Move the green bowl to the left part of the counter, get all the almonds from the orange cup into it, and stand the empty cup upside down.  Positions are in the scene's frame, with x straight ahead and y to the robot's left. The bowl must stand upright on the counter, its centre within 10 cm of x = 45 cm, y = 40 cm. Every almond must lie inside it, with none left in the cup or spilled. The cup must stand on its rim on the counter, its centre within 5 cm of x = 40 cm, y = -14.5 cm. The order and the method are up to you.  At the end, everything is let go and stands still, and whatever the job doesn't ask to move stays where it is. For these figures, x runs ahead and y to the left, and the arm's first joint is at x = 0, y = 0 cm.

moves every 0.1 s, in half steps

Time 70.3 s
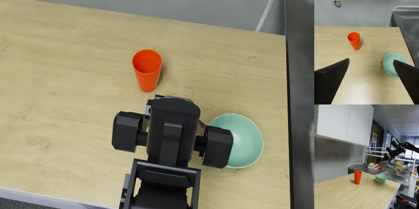C564 R512624304513565575598501482086

R519514498498506504495
R539528496497514507495
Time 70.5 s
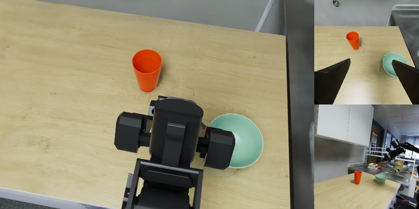C564 R515626304514566573598502480081

R563548492495522511493
R577556491496526514500
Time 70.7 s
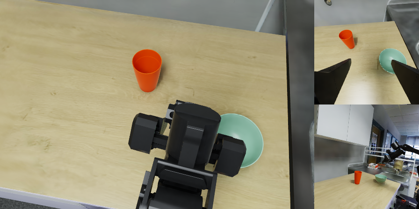C564 R522631303517568571596505472076

R588566490495530515489
R591568489495532515495
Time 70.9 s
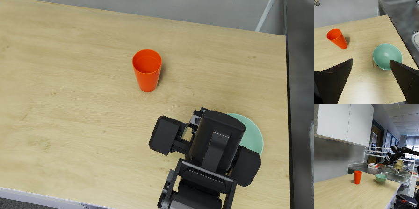C564 R531638301521571567592509461068

R593572490495534515488
R595570490497534516500
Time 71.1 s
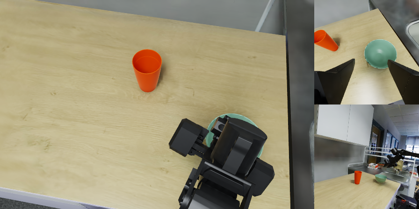C564 R540645300525573563586513450061

R595568490497534516489
R595570489497534516500
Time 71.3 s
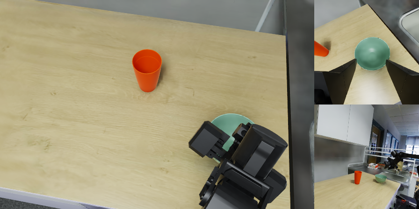C564 R550652298529576559578517440054

R590566491499532517489
R586564491500532515500
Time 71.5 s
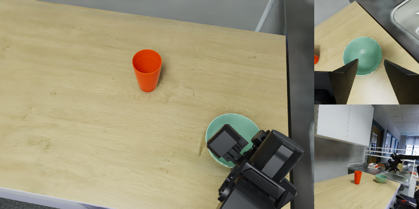C564 R559660297531578555570521431047

R570552492499526513492
R555540494498520508500
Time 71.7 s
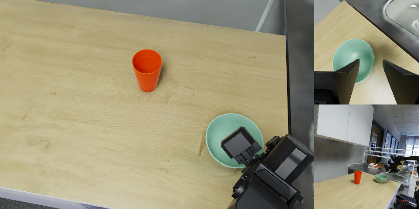C564 R565665296532579552562524425043

R529518498500510504500
R508504502
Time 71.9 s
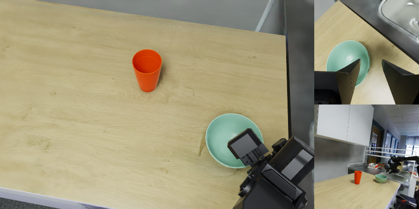C564 R568667296533580550560524423042

hold
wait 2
R501518512
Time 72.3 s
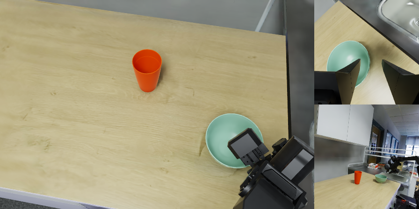C564 R568667296533580551560524424042

R503540523
R501558527
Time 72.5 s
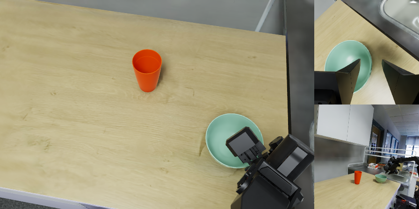C564 R568671299532580551560524424042

R500564524
R499556517
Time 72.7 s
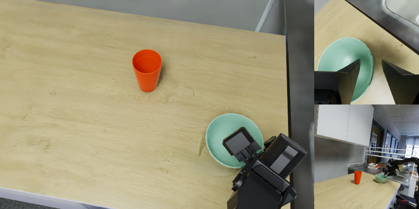C564 R568678301532580551560524424042

R497546512
R498522505500500500460
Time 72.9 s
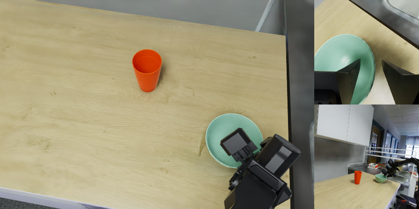C564 R567681302532580551560524424034

R500508500500500500460
R501498498500500500473
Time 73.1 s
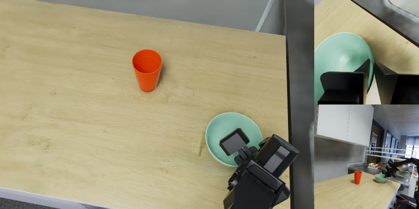C564 R567682302532580551560524424005

R500500500500500500494
hold
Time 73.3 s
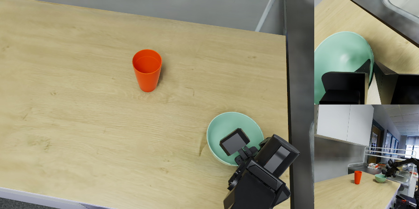C564 R567682302532580551560524424004

hold
hold
R500478500
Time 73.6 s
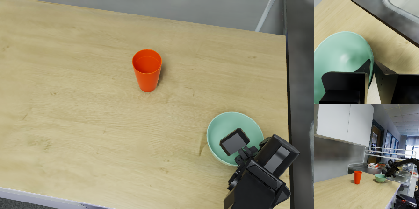C564 R567682302532580551560524424004

R501454498
R498442499
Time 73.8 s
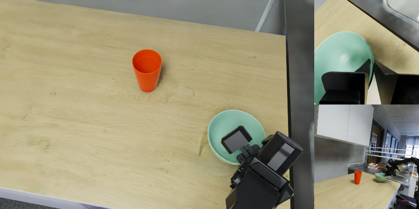C564 R567677302532580551560524424004

R498440499
R500464500
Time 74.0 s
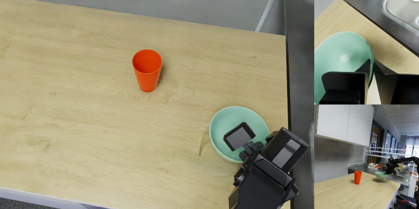C564 R567672302532580551560524424004

R500486500
hold
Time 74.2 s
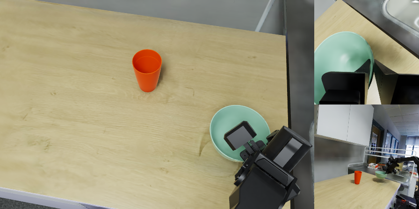C564 R567671302532580551560524424004

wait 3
R476500509500494500496
R450498517500486500496
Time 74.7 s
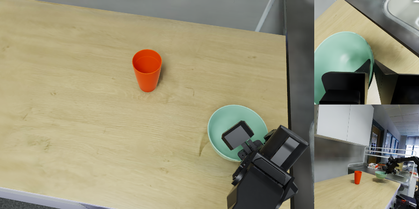C564 R564671303531580551562524425004

R419498524500478500496
R398500530500472500496
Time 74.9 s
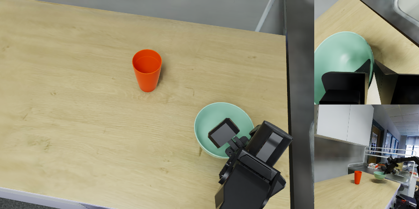C564 R556671306527580554568524431004

R383500534500468500496
R381500534500466500496
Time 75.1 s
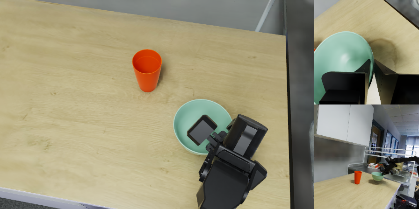C564 R544670309521580557575524439004

R379498535500466500496
R379498535500468500496
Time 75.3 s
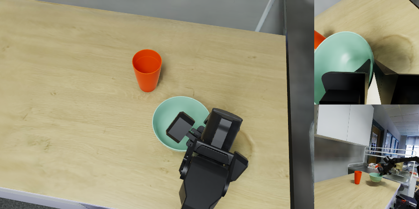C564 R532670313514580559582524448004

R380500535500470500496
R380500535500470500496
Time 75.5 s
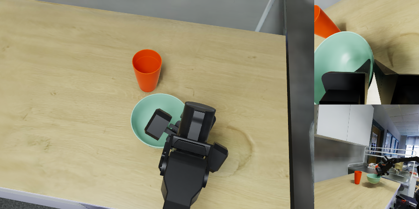C564 R519670317507580560588524458004

R380498535500470500496
R381500534500470500496
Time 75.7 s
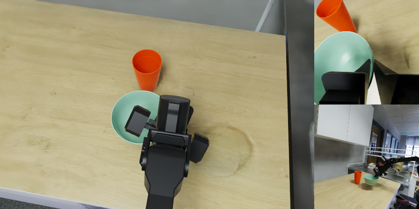C564 R507670320501580560592524468004

R380500535500472500496
R380500535500472500496
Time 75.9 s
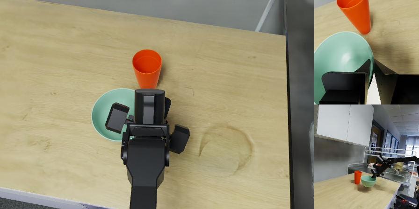C564 R495670324495580560594523477004

R383500534500474500496
R379500533502474501496
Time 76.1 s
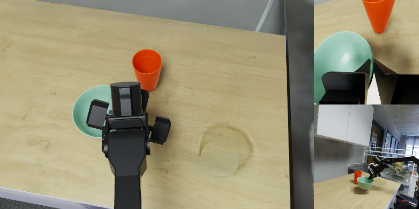C564 R483670328489580559596523486004

R381502534502476501496
R380502535500476500496
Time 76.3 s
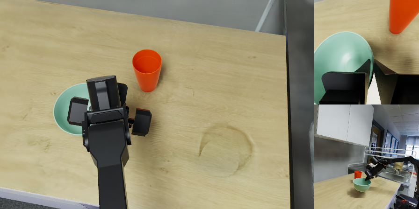C564 R471671331484579558597524494004

R383502534500476500496
R381502534500476500496
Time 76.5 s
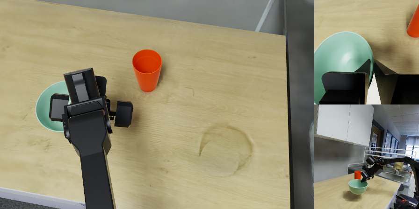C564 R459671335479580557597524502004

R384502533500476500496
R384504533500476500496
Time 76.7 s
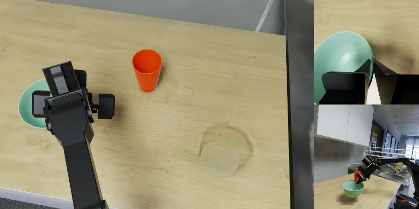C564 R447672338475580555597524510004

R411526527502482501496
R435548521500488500496
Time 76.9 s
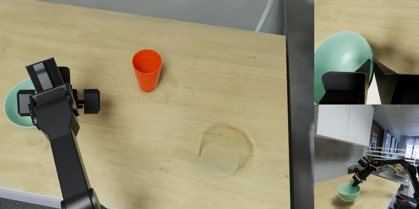C564 R439675341471579554596524516004

R468552512500494500496
R487542505
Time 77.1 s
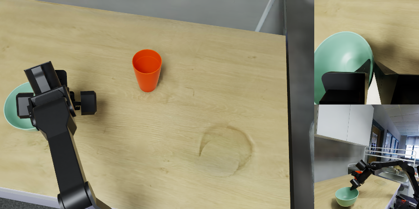C564 R436680342470580553596524518004

R497522503
R502506501
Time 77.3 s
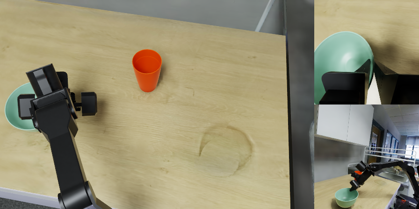C564 R436682342470579554595524518004

hold
R501504498
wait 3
R500502500497500501522
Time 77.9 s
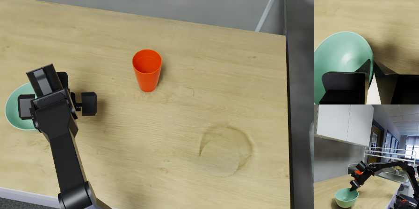C564 R436682342470579553595524518006

R501502498498500499522
R500500500500500500518
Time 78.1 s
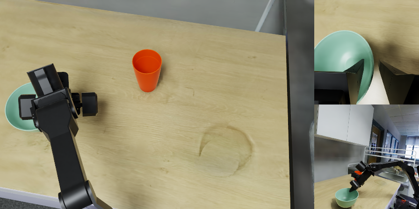C564 R436682342470580553595524518027

hold
hold
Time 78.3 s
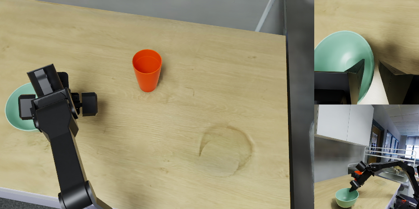C564 R436682342470579553595524518026

hold
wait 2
R506474501500500500508
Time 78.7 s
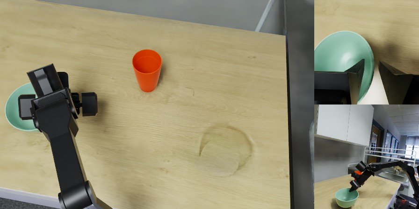C564 R436681342470579553595524518027

R513450501500500500508
R539432500508504502522
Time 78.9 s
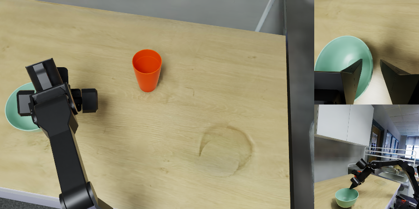C564 R438676342470579554595524518039

R561426501517506501517
R591456502530510501523
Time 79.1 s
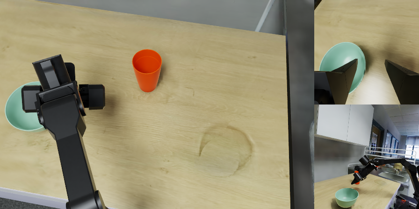C564 R445669342471574560596524517056

R611488502539514500513
R619510504543516498526
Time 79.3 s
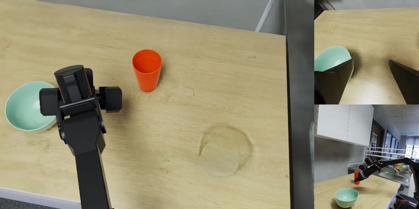C564 R457668343474565572597521516073

R619510504543518493517
R617518503544518490509
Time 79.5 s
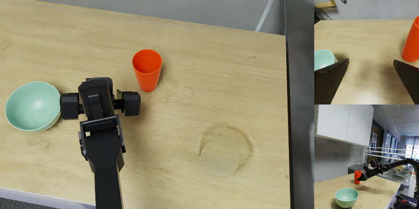C564 R469669343481554582598516512087

R616526502543518487500
R612532501540518485500
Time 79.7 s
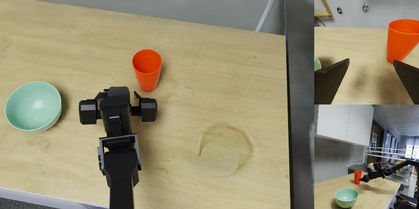C564 R481672343488542590599510509086

R607534501538518484500
R586530500531514486500
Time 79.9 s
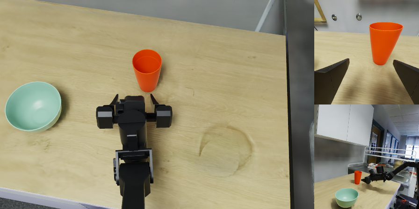C564 R491675343495530595600504504086

R568526500524510487500
R535514501512506492500
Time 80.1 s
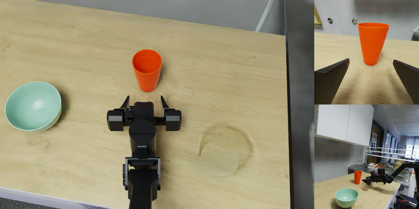C564 R497677343500524597600499500086

R509506500
R496500498
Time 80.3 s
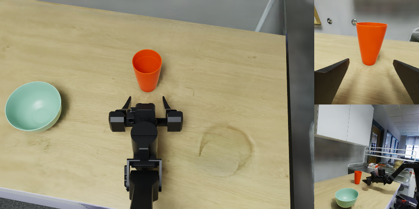C564 R497677343500523597600499500086

hold
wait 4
R498514519506500501500
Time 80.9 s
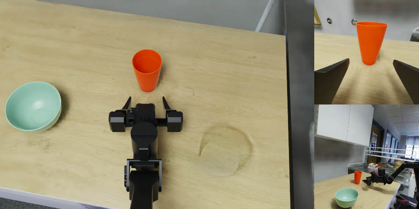C564 R497678344500523597600499500086

R500532538512500503500
R497536556514500502500
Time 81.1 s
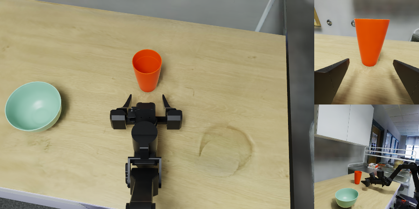C564 R497682348500518598600500500086

R497532565517500501500
R497524569513500500500
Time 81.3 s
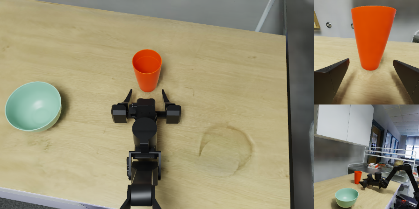C564 R497685355500513599600500500086

R498516567511500501500
R498506556506500501500
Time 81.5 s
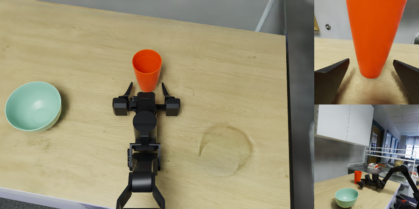C564 R497686361500510600600500500086

R497506545504498500500
R497502525503498499461
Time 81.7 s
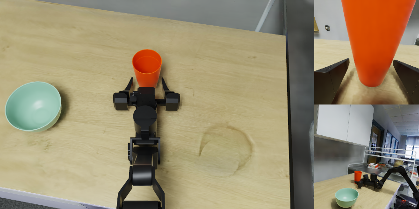C564 R497687365500508600600500500078

R500500509502500501461
R500500500500500500476
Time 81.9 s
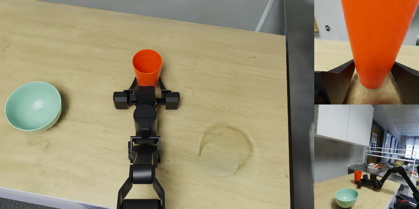C564 R497687366500508600600500500060

R498502499500500500488
R498502499500500500488
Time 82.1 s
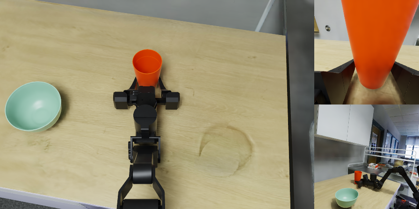C564 R497687366500508600600500500060

R500502500500500500488
R497480501
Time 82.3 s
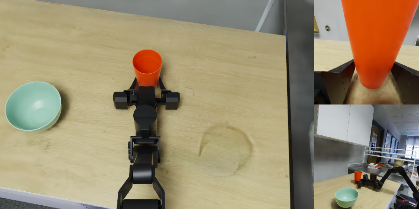C564 R497687366500508600600500500060

R500456500
R501440498
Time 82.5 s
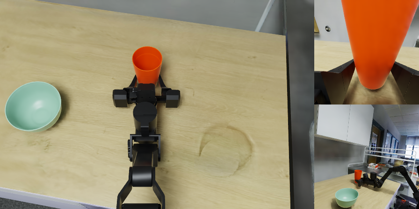C564 R497682366500508600600500500060

R501436498
R500462500
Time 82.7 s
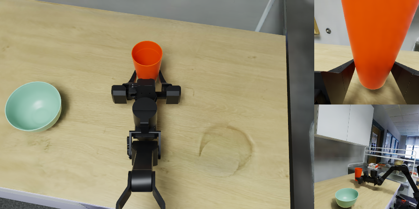C564 R497677366500508600600500500060

R500486500
hold
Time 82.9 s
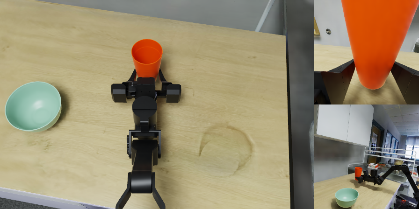C564 R497676366500508600600500500060

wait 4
R485498493501496489490
R468496488499494478490
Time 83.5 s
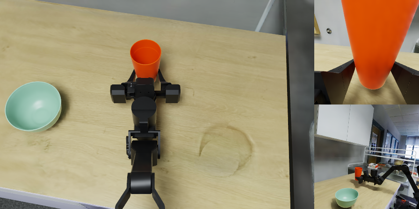C564 R495676365499508600600496502060

R447488480501488465490
R436484475502486457490
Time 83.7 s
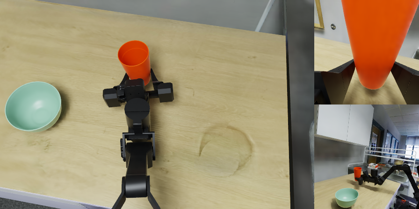C564 R490674363495508600598483507060

R424484470504482449490
R418482467504480443490
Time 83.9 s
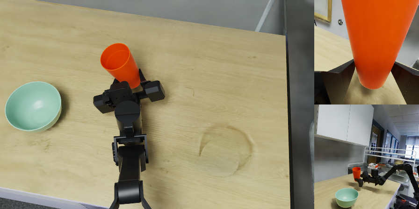C564 R482673360489509599593466513060

R416482468507480442490
R414478467509480442490
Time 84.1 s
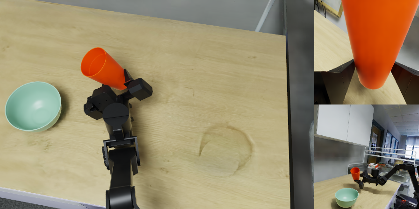C564 R473671357483510598582447520060

R416480468511480443490
R417478469512480444490
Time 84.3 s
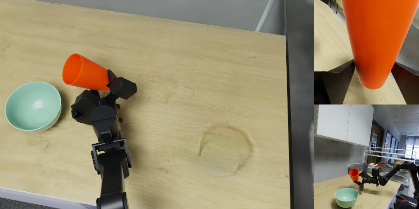C564 R464669354477510597569431524060

R434482476512482446490
R447488482512486446490
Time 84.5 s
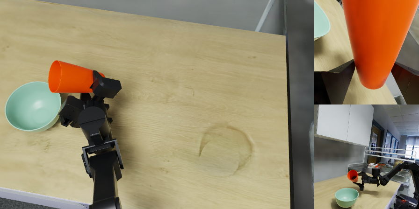C564 R457667351472512595553419525060

R462490491511490448490
R472490498511490448490
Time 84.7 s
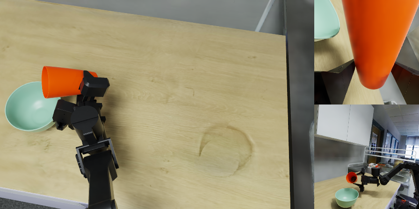C564 R454666351470514595536410524060

R477492503510490450490
R480490504511492452490
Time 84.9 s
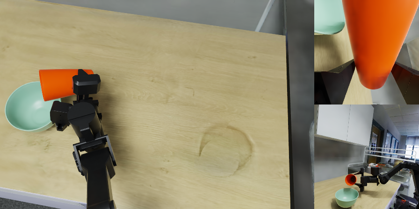C564 R452666351469516594518404522060

R477490503510492458490
R478492501508490459490
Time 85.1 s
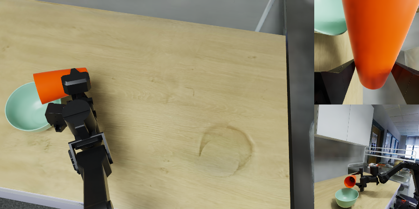C564 R449665351468518593503402520060

R478490501508490464490
R479490502507492466490
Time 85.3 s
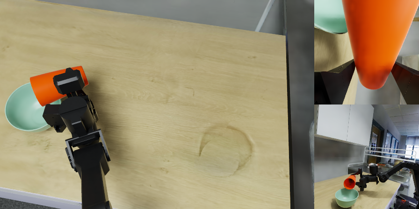C564 R447664351467520592490402517060

R477490503507492470490
R479492502506492472490
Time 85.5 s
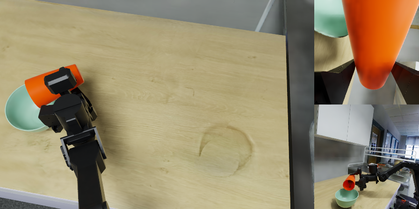C564 R445663351466521592480403515060

R482492501505492476490
R482494501505492476490
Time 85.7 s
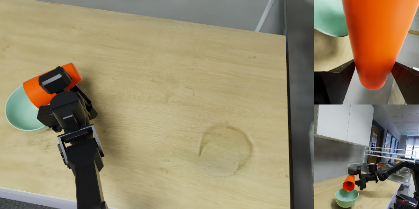C564 R443663351465523591471405513060

R484494501504492477490
R484494501505492480490
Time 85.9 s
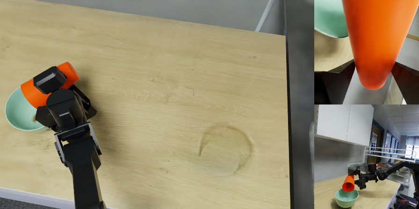C564 R442662351464524590464407511060

R484494501505494480490
R485494500505494480490
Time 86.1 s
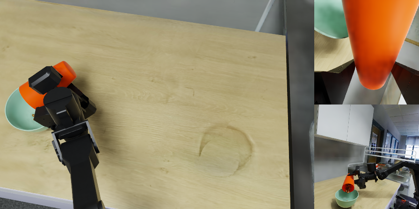C564 R440662351463525589457410508060

R485494500505492480490
R484494501505492480490
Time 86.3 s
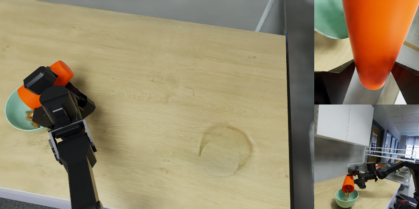C564 R439661352463527589451413506060

R484494501505492480490
R483494499505492480490
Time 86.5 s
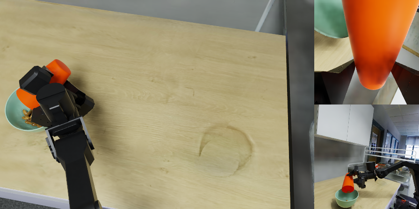C564 R437660352462528588445416503060

R485494500505492480490
R485496500506492478490
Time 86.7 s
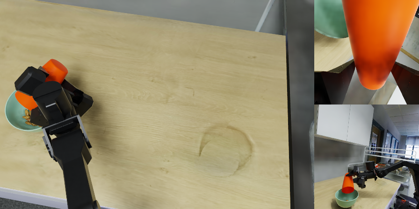C564 R435660351461529587439420500060

R480494500506490477490
R478494499506488472490
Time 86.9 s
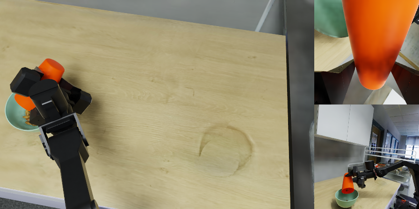C564 R433659351460531586433426496060

R475492497508486468490
R473492496509486467490
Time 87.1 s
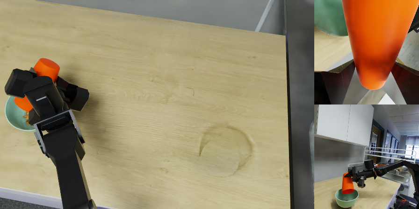C564 R431659351459533585425434490060

R469496497510484463490
R469494497511482461490
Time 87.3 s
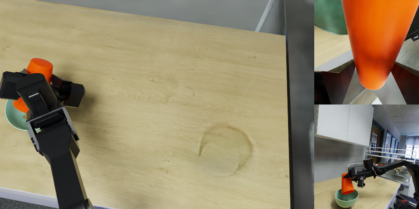C564 R427658351458536583419445483060

R467500496510478458490
R467506496507478455490
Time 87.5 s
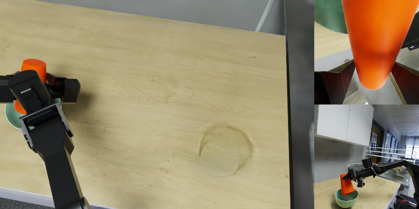C564 R424658350457539581413458474060

R465512495506476454490
R465518495506476454490
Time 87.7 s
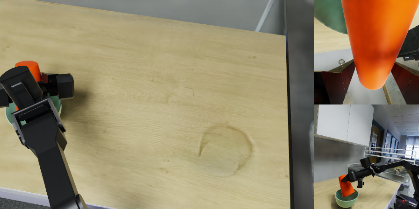C564 R421660349456545578410472466060

R465520495505474456490
R467522496505472456490
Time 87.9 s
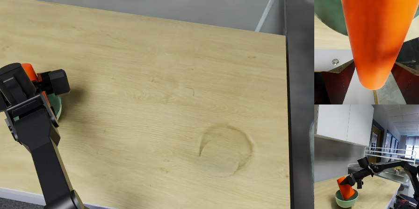C564 R417662349456551574411487457060

R483542488502482472490
R502562481499494488490
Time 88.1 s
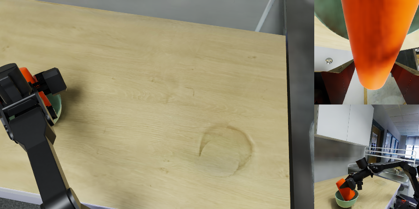C564 R416667347456554572413495451060

R503518497497502501490
R496452514
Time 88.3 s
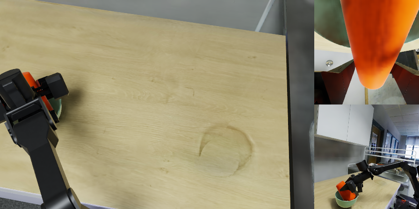C564 R416667347457555572413494452060

R500486504
R505550485500498500490
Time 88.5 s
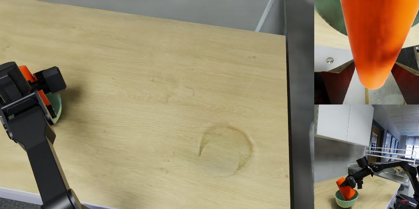C564 R416666347456554572413494452060

R502520496500500500490
R492444518
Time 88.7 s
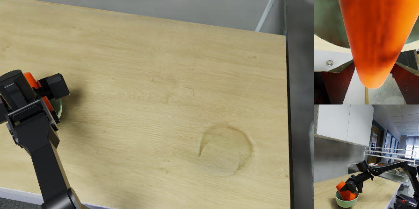C564 R416667348456554572413494452060

R498484504
R509566480499500497490
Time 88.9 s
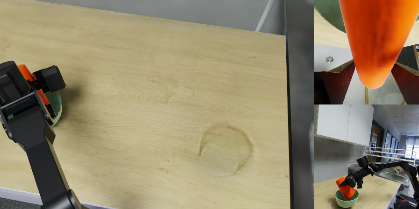C564 R416666347456553572413494452060

R506540492497500497490
R495452515500500500490
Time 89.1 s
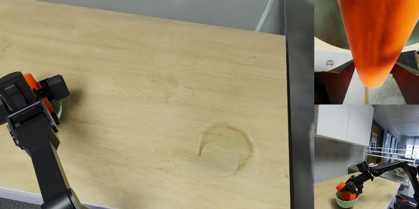C564 R416669347457555572412494452060

R510410522498512519490
R529406524498526539490
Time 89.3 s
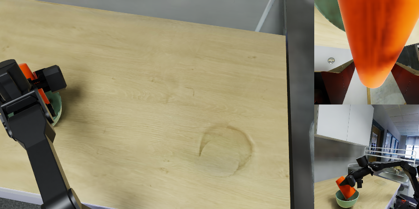C564 R417659349457551574411487457060

R542434519491532553490
R543454515489530559490
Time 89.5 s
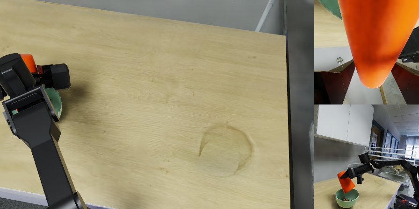C564 R422653351457545578410469468060

R543488511486528564490
R543508507485526566490
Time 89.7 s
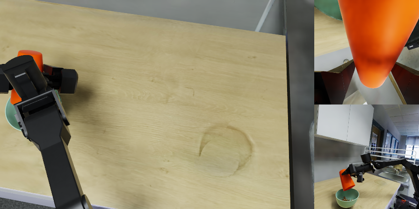C564 R426652352456539581417448480060

R542518504484522568490
R544514505484520569490
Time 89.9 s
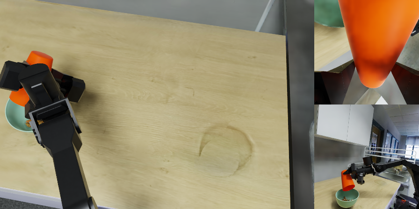C564 R430654353455533583430429490060

R546514506483518571490
R545514503483516571490
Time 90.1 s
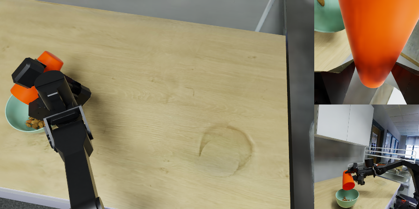C564 R435655353454526585450414499060

R544516505481514570490
R546516506481512570490
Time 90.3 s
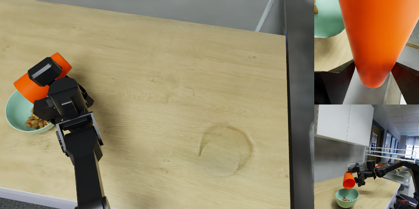C564 R440657354453519586473404507060

R542512504484508568490
R540512503486506564490
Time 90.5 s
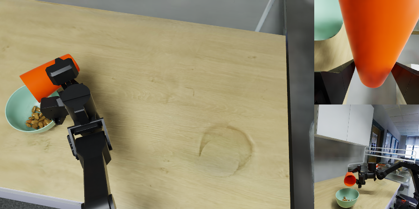C564 R444658354453512587496401512060

R530514503486504549490
R523508502490502537490
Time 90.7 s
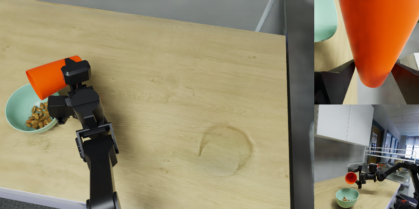C564 R447659355453508588513402516060

R514506502495500520490
R504506500498500505490
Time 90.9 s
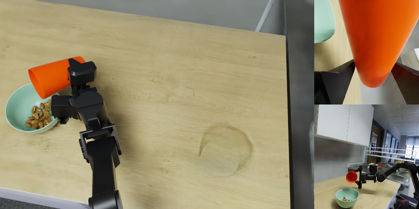C564 R448659355452507588519403517060

hold
hold
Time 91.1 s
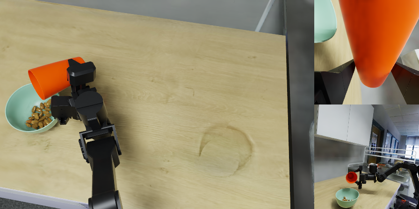C564 R448660354452507587517403518060

hold
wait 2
R519500493505504494490
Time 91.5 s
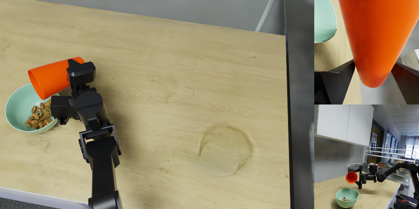C564 R448659354452507588517403517060

R536498488509510484490
R560498479515518472490
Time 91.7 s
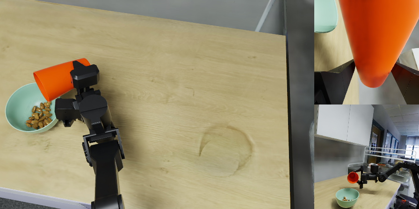C564 R453659353456507590511402513060

R574496472518522464490
R587498467520524456490
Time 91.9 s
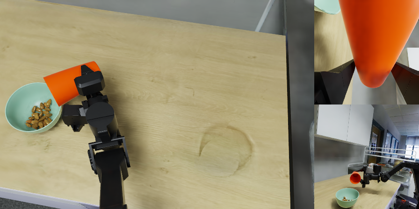C564 R460659350464506593499400506060

R590496466519526454490
R593500465515526452490
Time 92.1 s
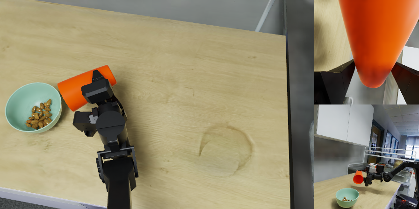C564 R470658346473505596482402500060

R595498464515528454490
R596500463511528452490
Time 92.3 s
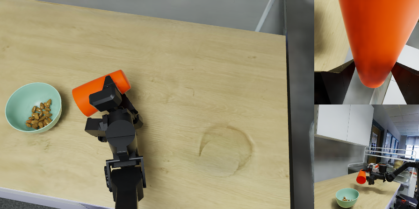C564 R480658342482504598466406498060

R596500463509528451490
R596502463507528451490
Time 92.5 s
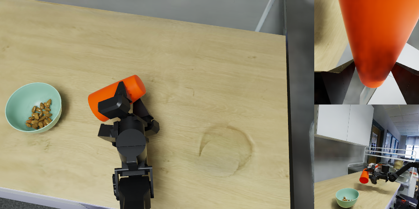C564 R489658338492504600450413499060

R599502462505528450490
R602502461503528451490
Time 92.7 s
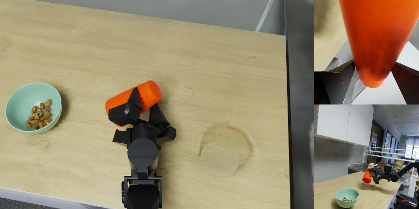C564 R499658335502503600436423503060

R603504462500528452490
R602508461498528451490
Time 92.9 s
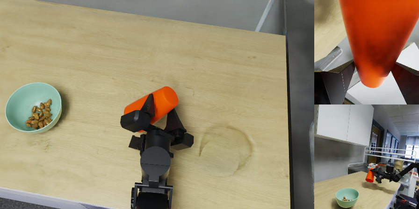C564 R510658331511502599424435510060

R605508458496530450490
R605508458494530451490
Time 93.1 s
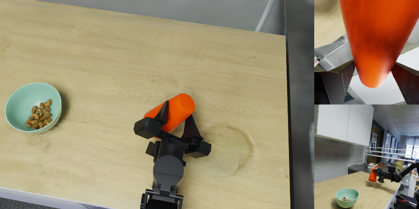C564 R521659326521501598416450519060

R608512457489530451490
R608512457487530452490
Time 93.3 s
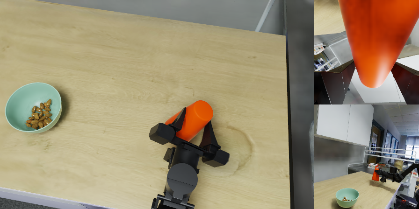C564 R532660322531500595411465529060

R608510457486530454490
R597514461486526458490
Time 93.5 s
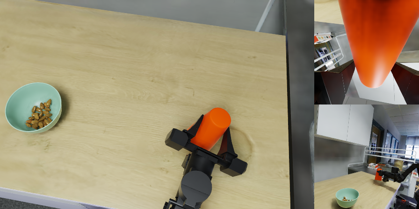C564 R543661317540499592410481539060

R591522465484524462490
R556538477489516475490
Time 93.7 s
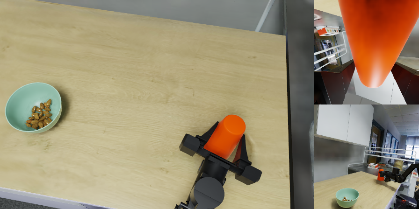C564 R551663314547498588412494546060

R529548489495508487490
R505550494
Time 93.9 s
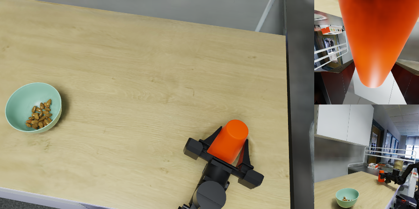C564 R553668313548498588412497548060

R499542493
R492530488
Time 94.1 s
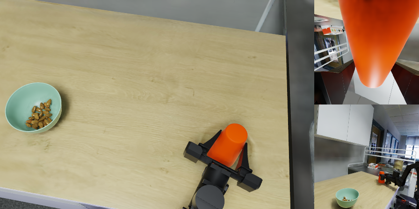C564 R553670312548496587412497548060

R490522482
R492518488
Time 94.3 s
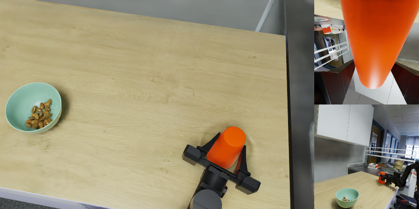C564 R552671310548495587412497548060

R498514495
R500508500
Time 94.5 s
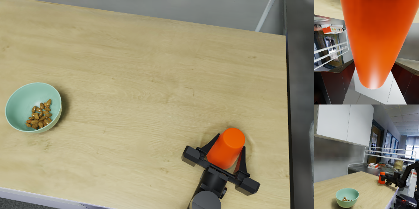C564 R551671310548494587412497548060

R498510499
R500510500
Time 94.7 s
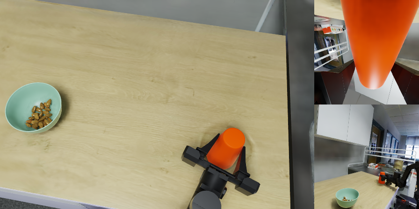C564 R551671310548495587412497548060

R500510500
R500512500
R500512500
R500508500495500502526
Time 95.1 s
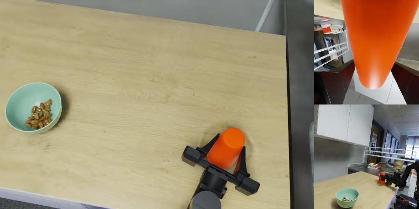C564 R551671310548495588412497548063

R500506500495500502526
R494496493497500503519
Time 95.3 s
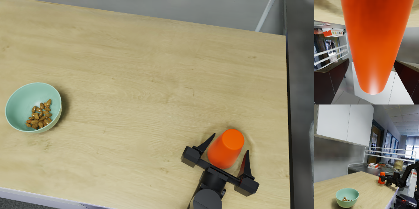C564 R551673310548499588412498548087

R491476485
R487462476497500503500
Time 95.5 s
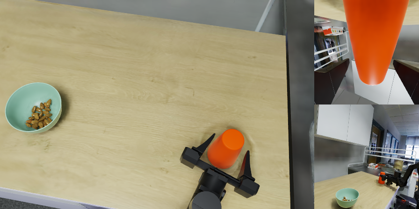C564 R550669308548498588412498548086

R485450471492500503500
R483442466492500503500
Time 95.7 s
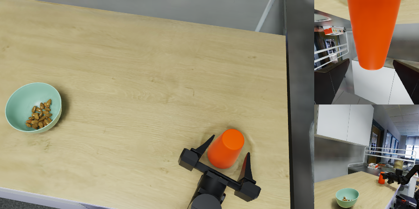C564 R548664305548501588412498548086

R482440463495500502500
R484446468495500502500
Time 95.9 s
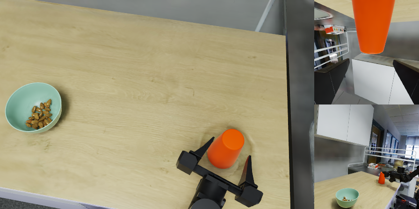C564 R547658301548503588412498548086

R487458476
R492478488
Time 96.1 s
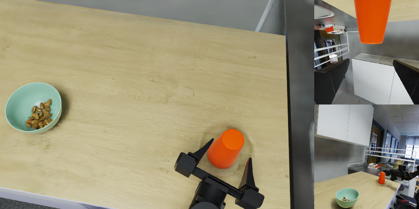C564 R546654299548505588412498548086

R497492497
hold
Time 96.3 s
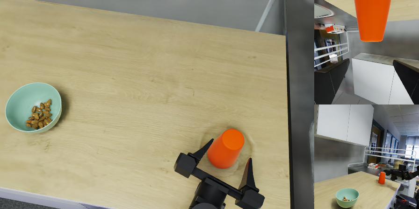C564 R545654299548504588412498548086

hold
hold
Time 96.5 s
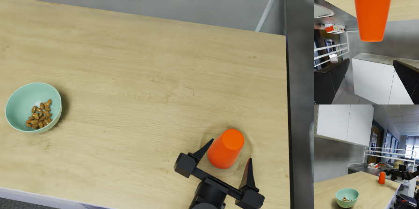C564 R545654299548504588412498548086

hold
hold
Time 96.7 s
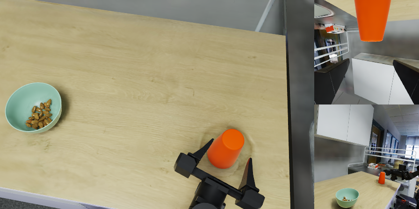C564 R545654299548504588412498548086

hold
hold
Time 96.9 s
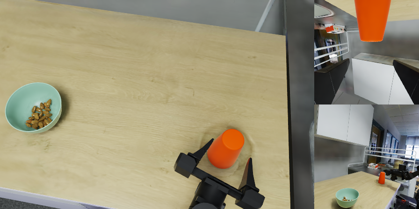C564 R546654299548504588412498548086

hold
hold
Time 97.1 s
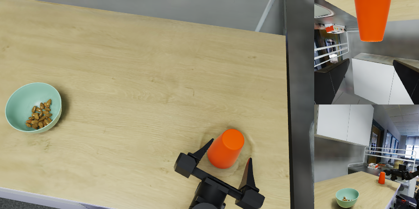C564 R545654299548504588412498548086

hold
hold
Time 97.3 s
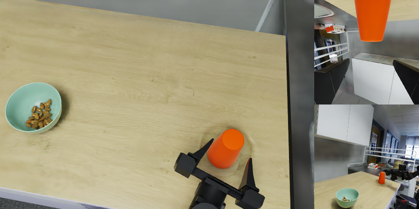C564 R546654299548504588412498548086

done
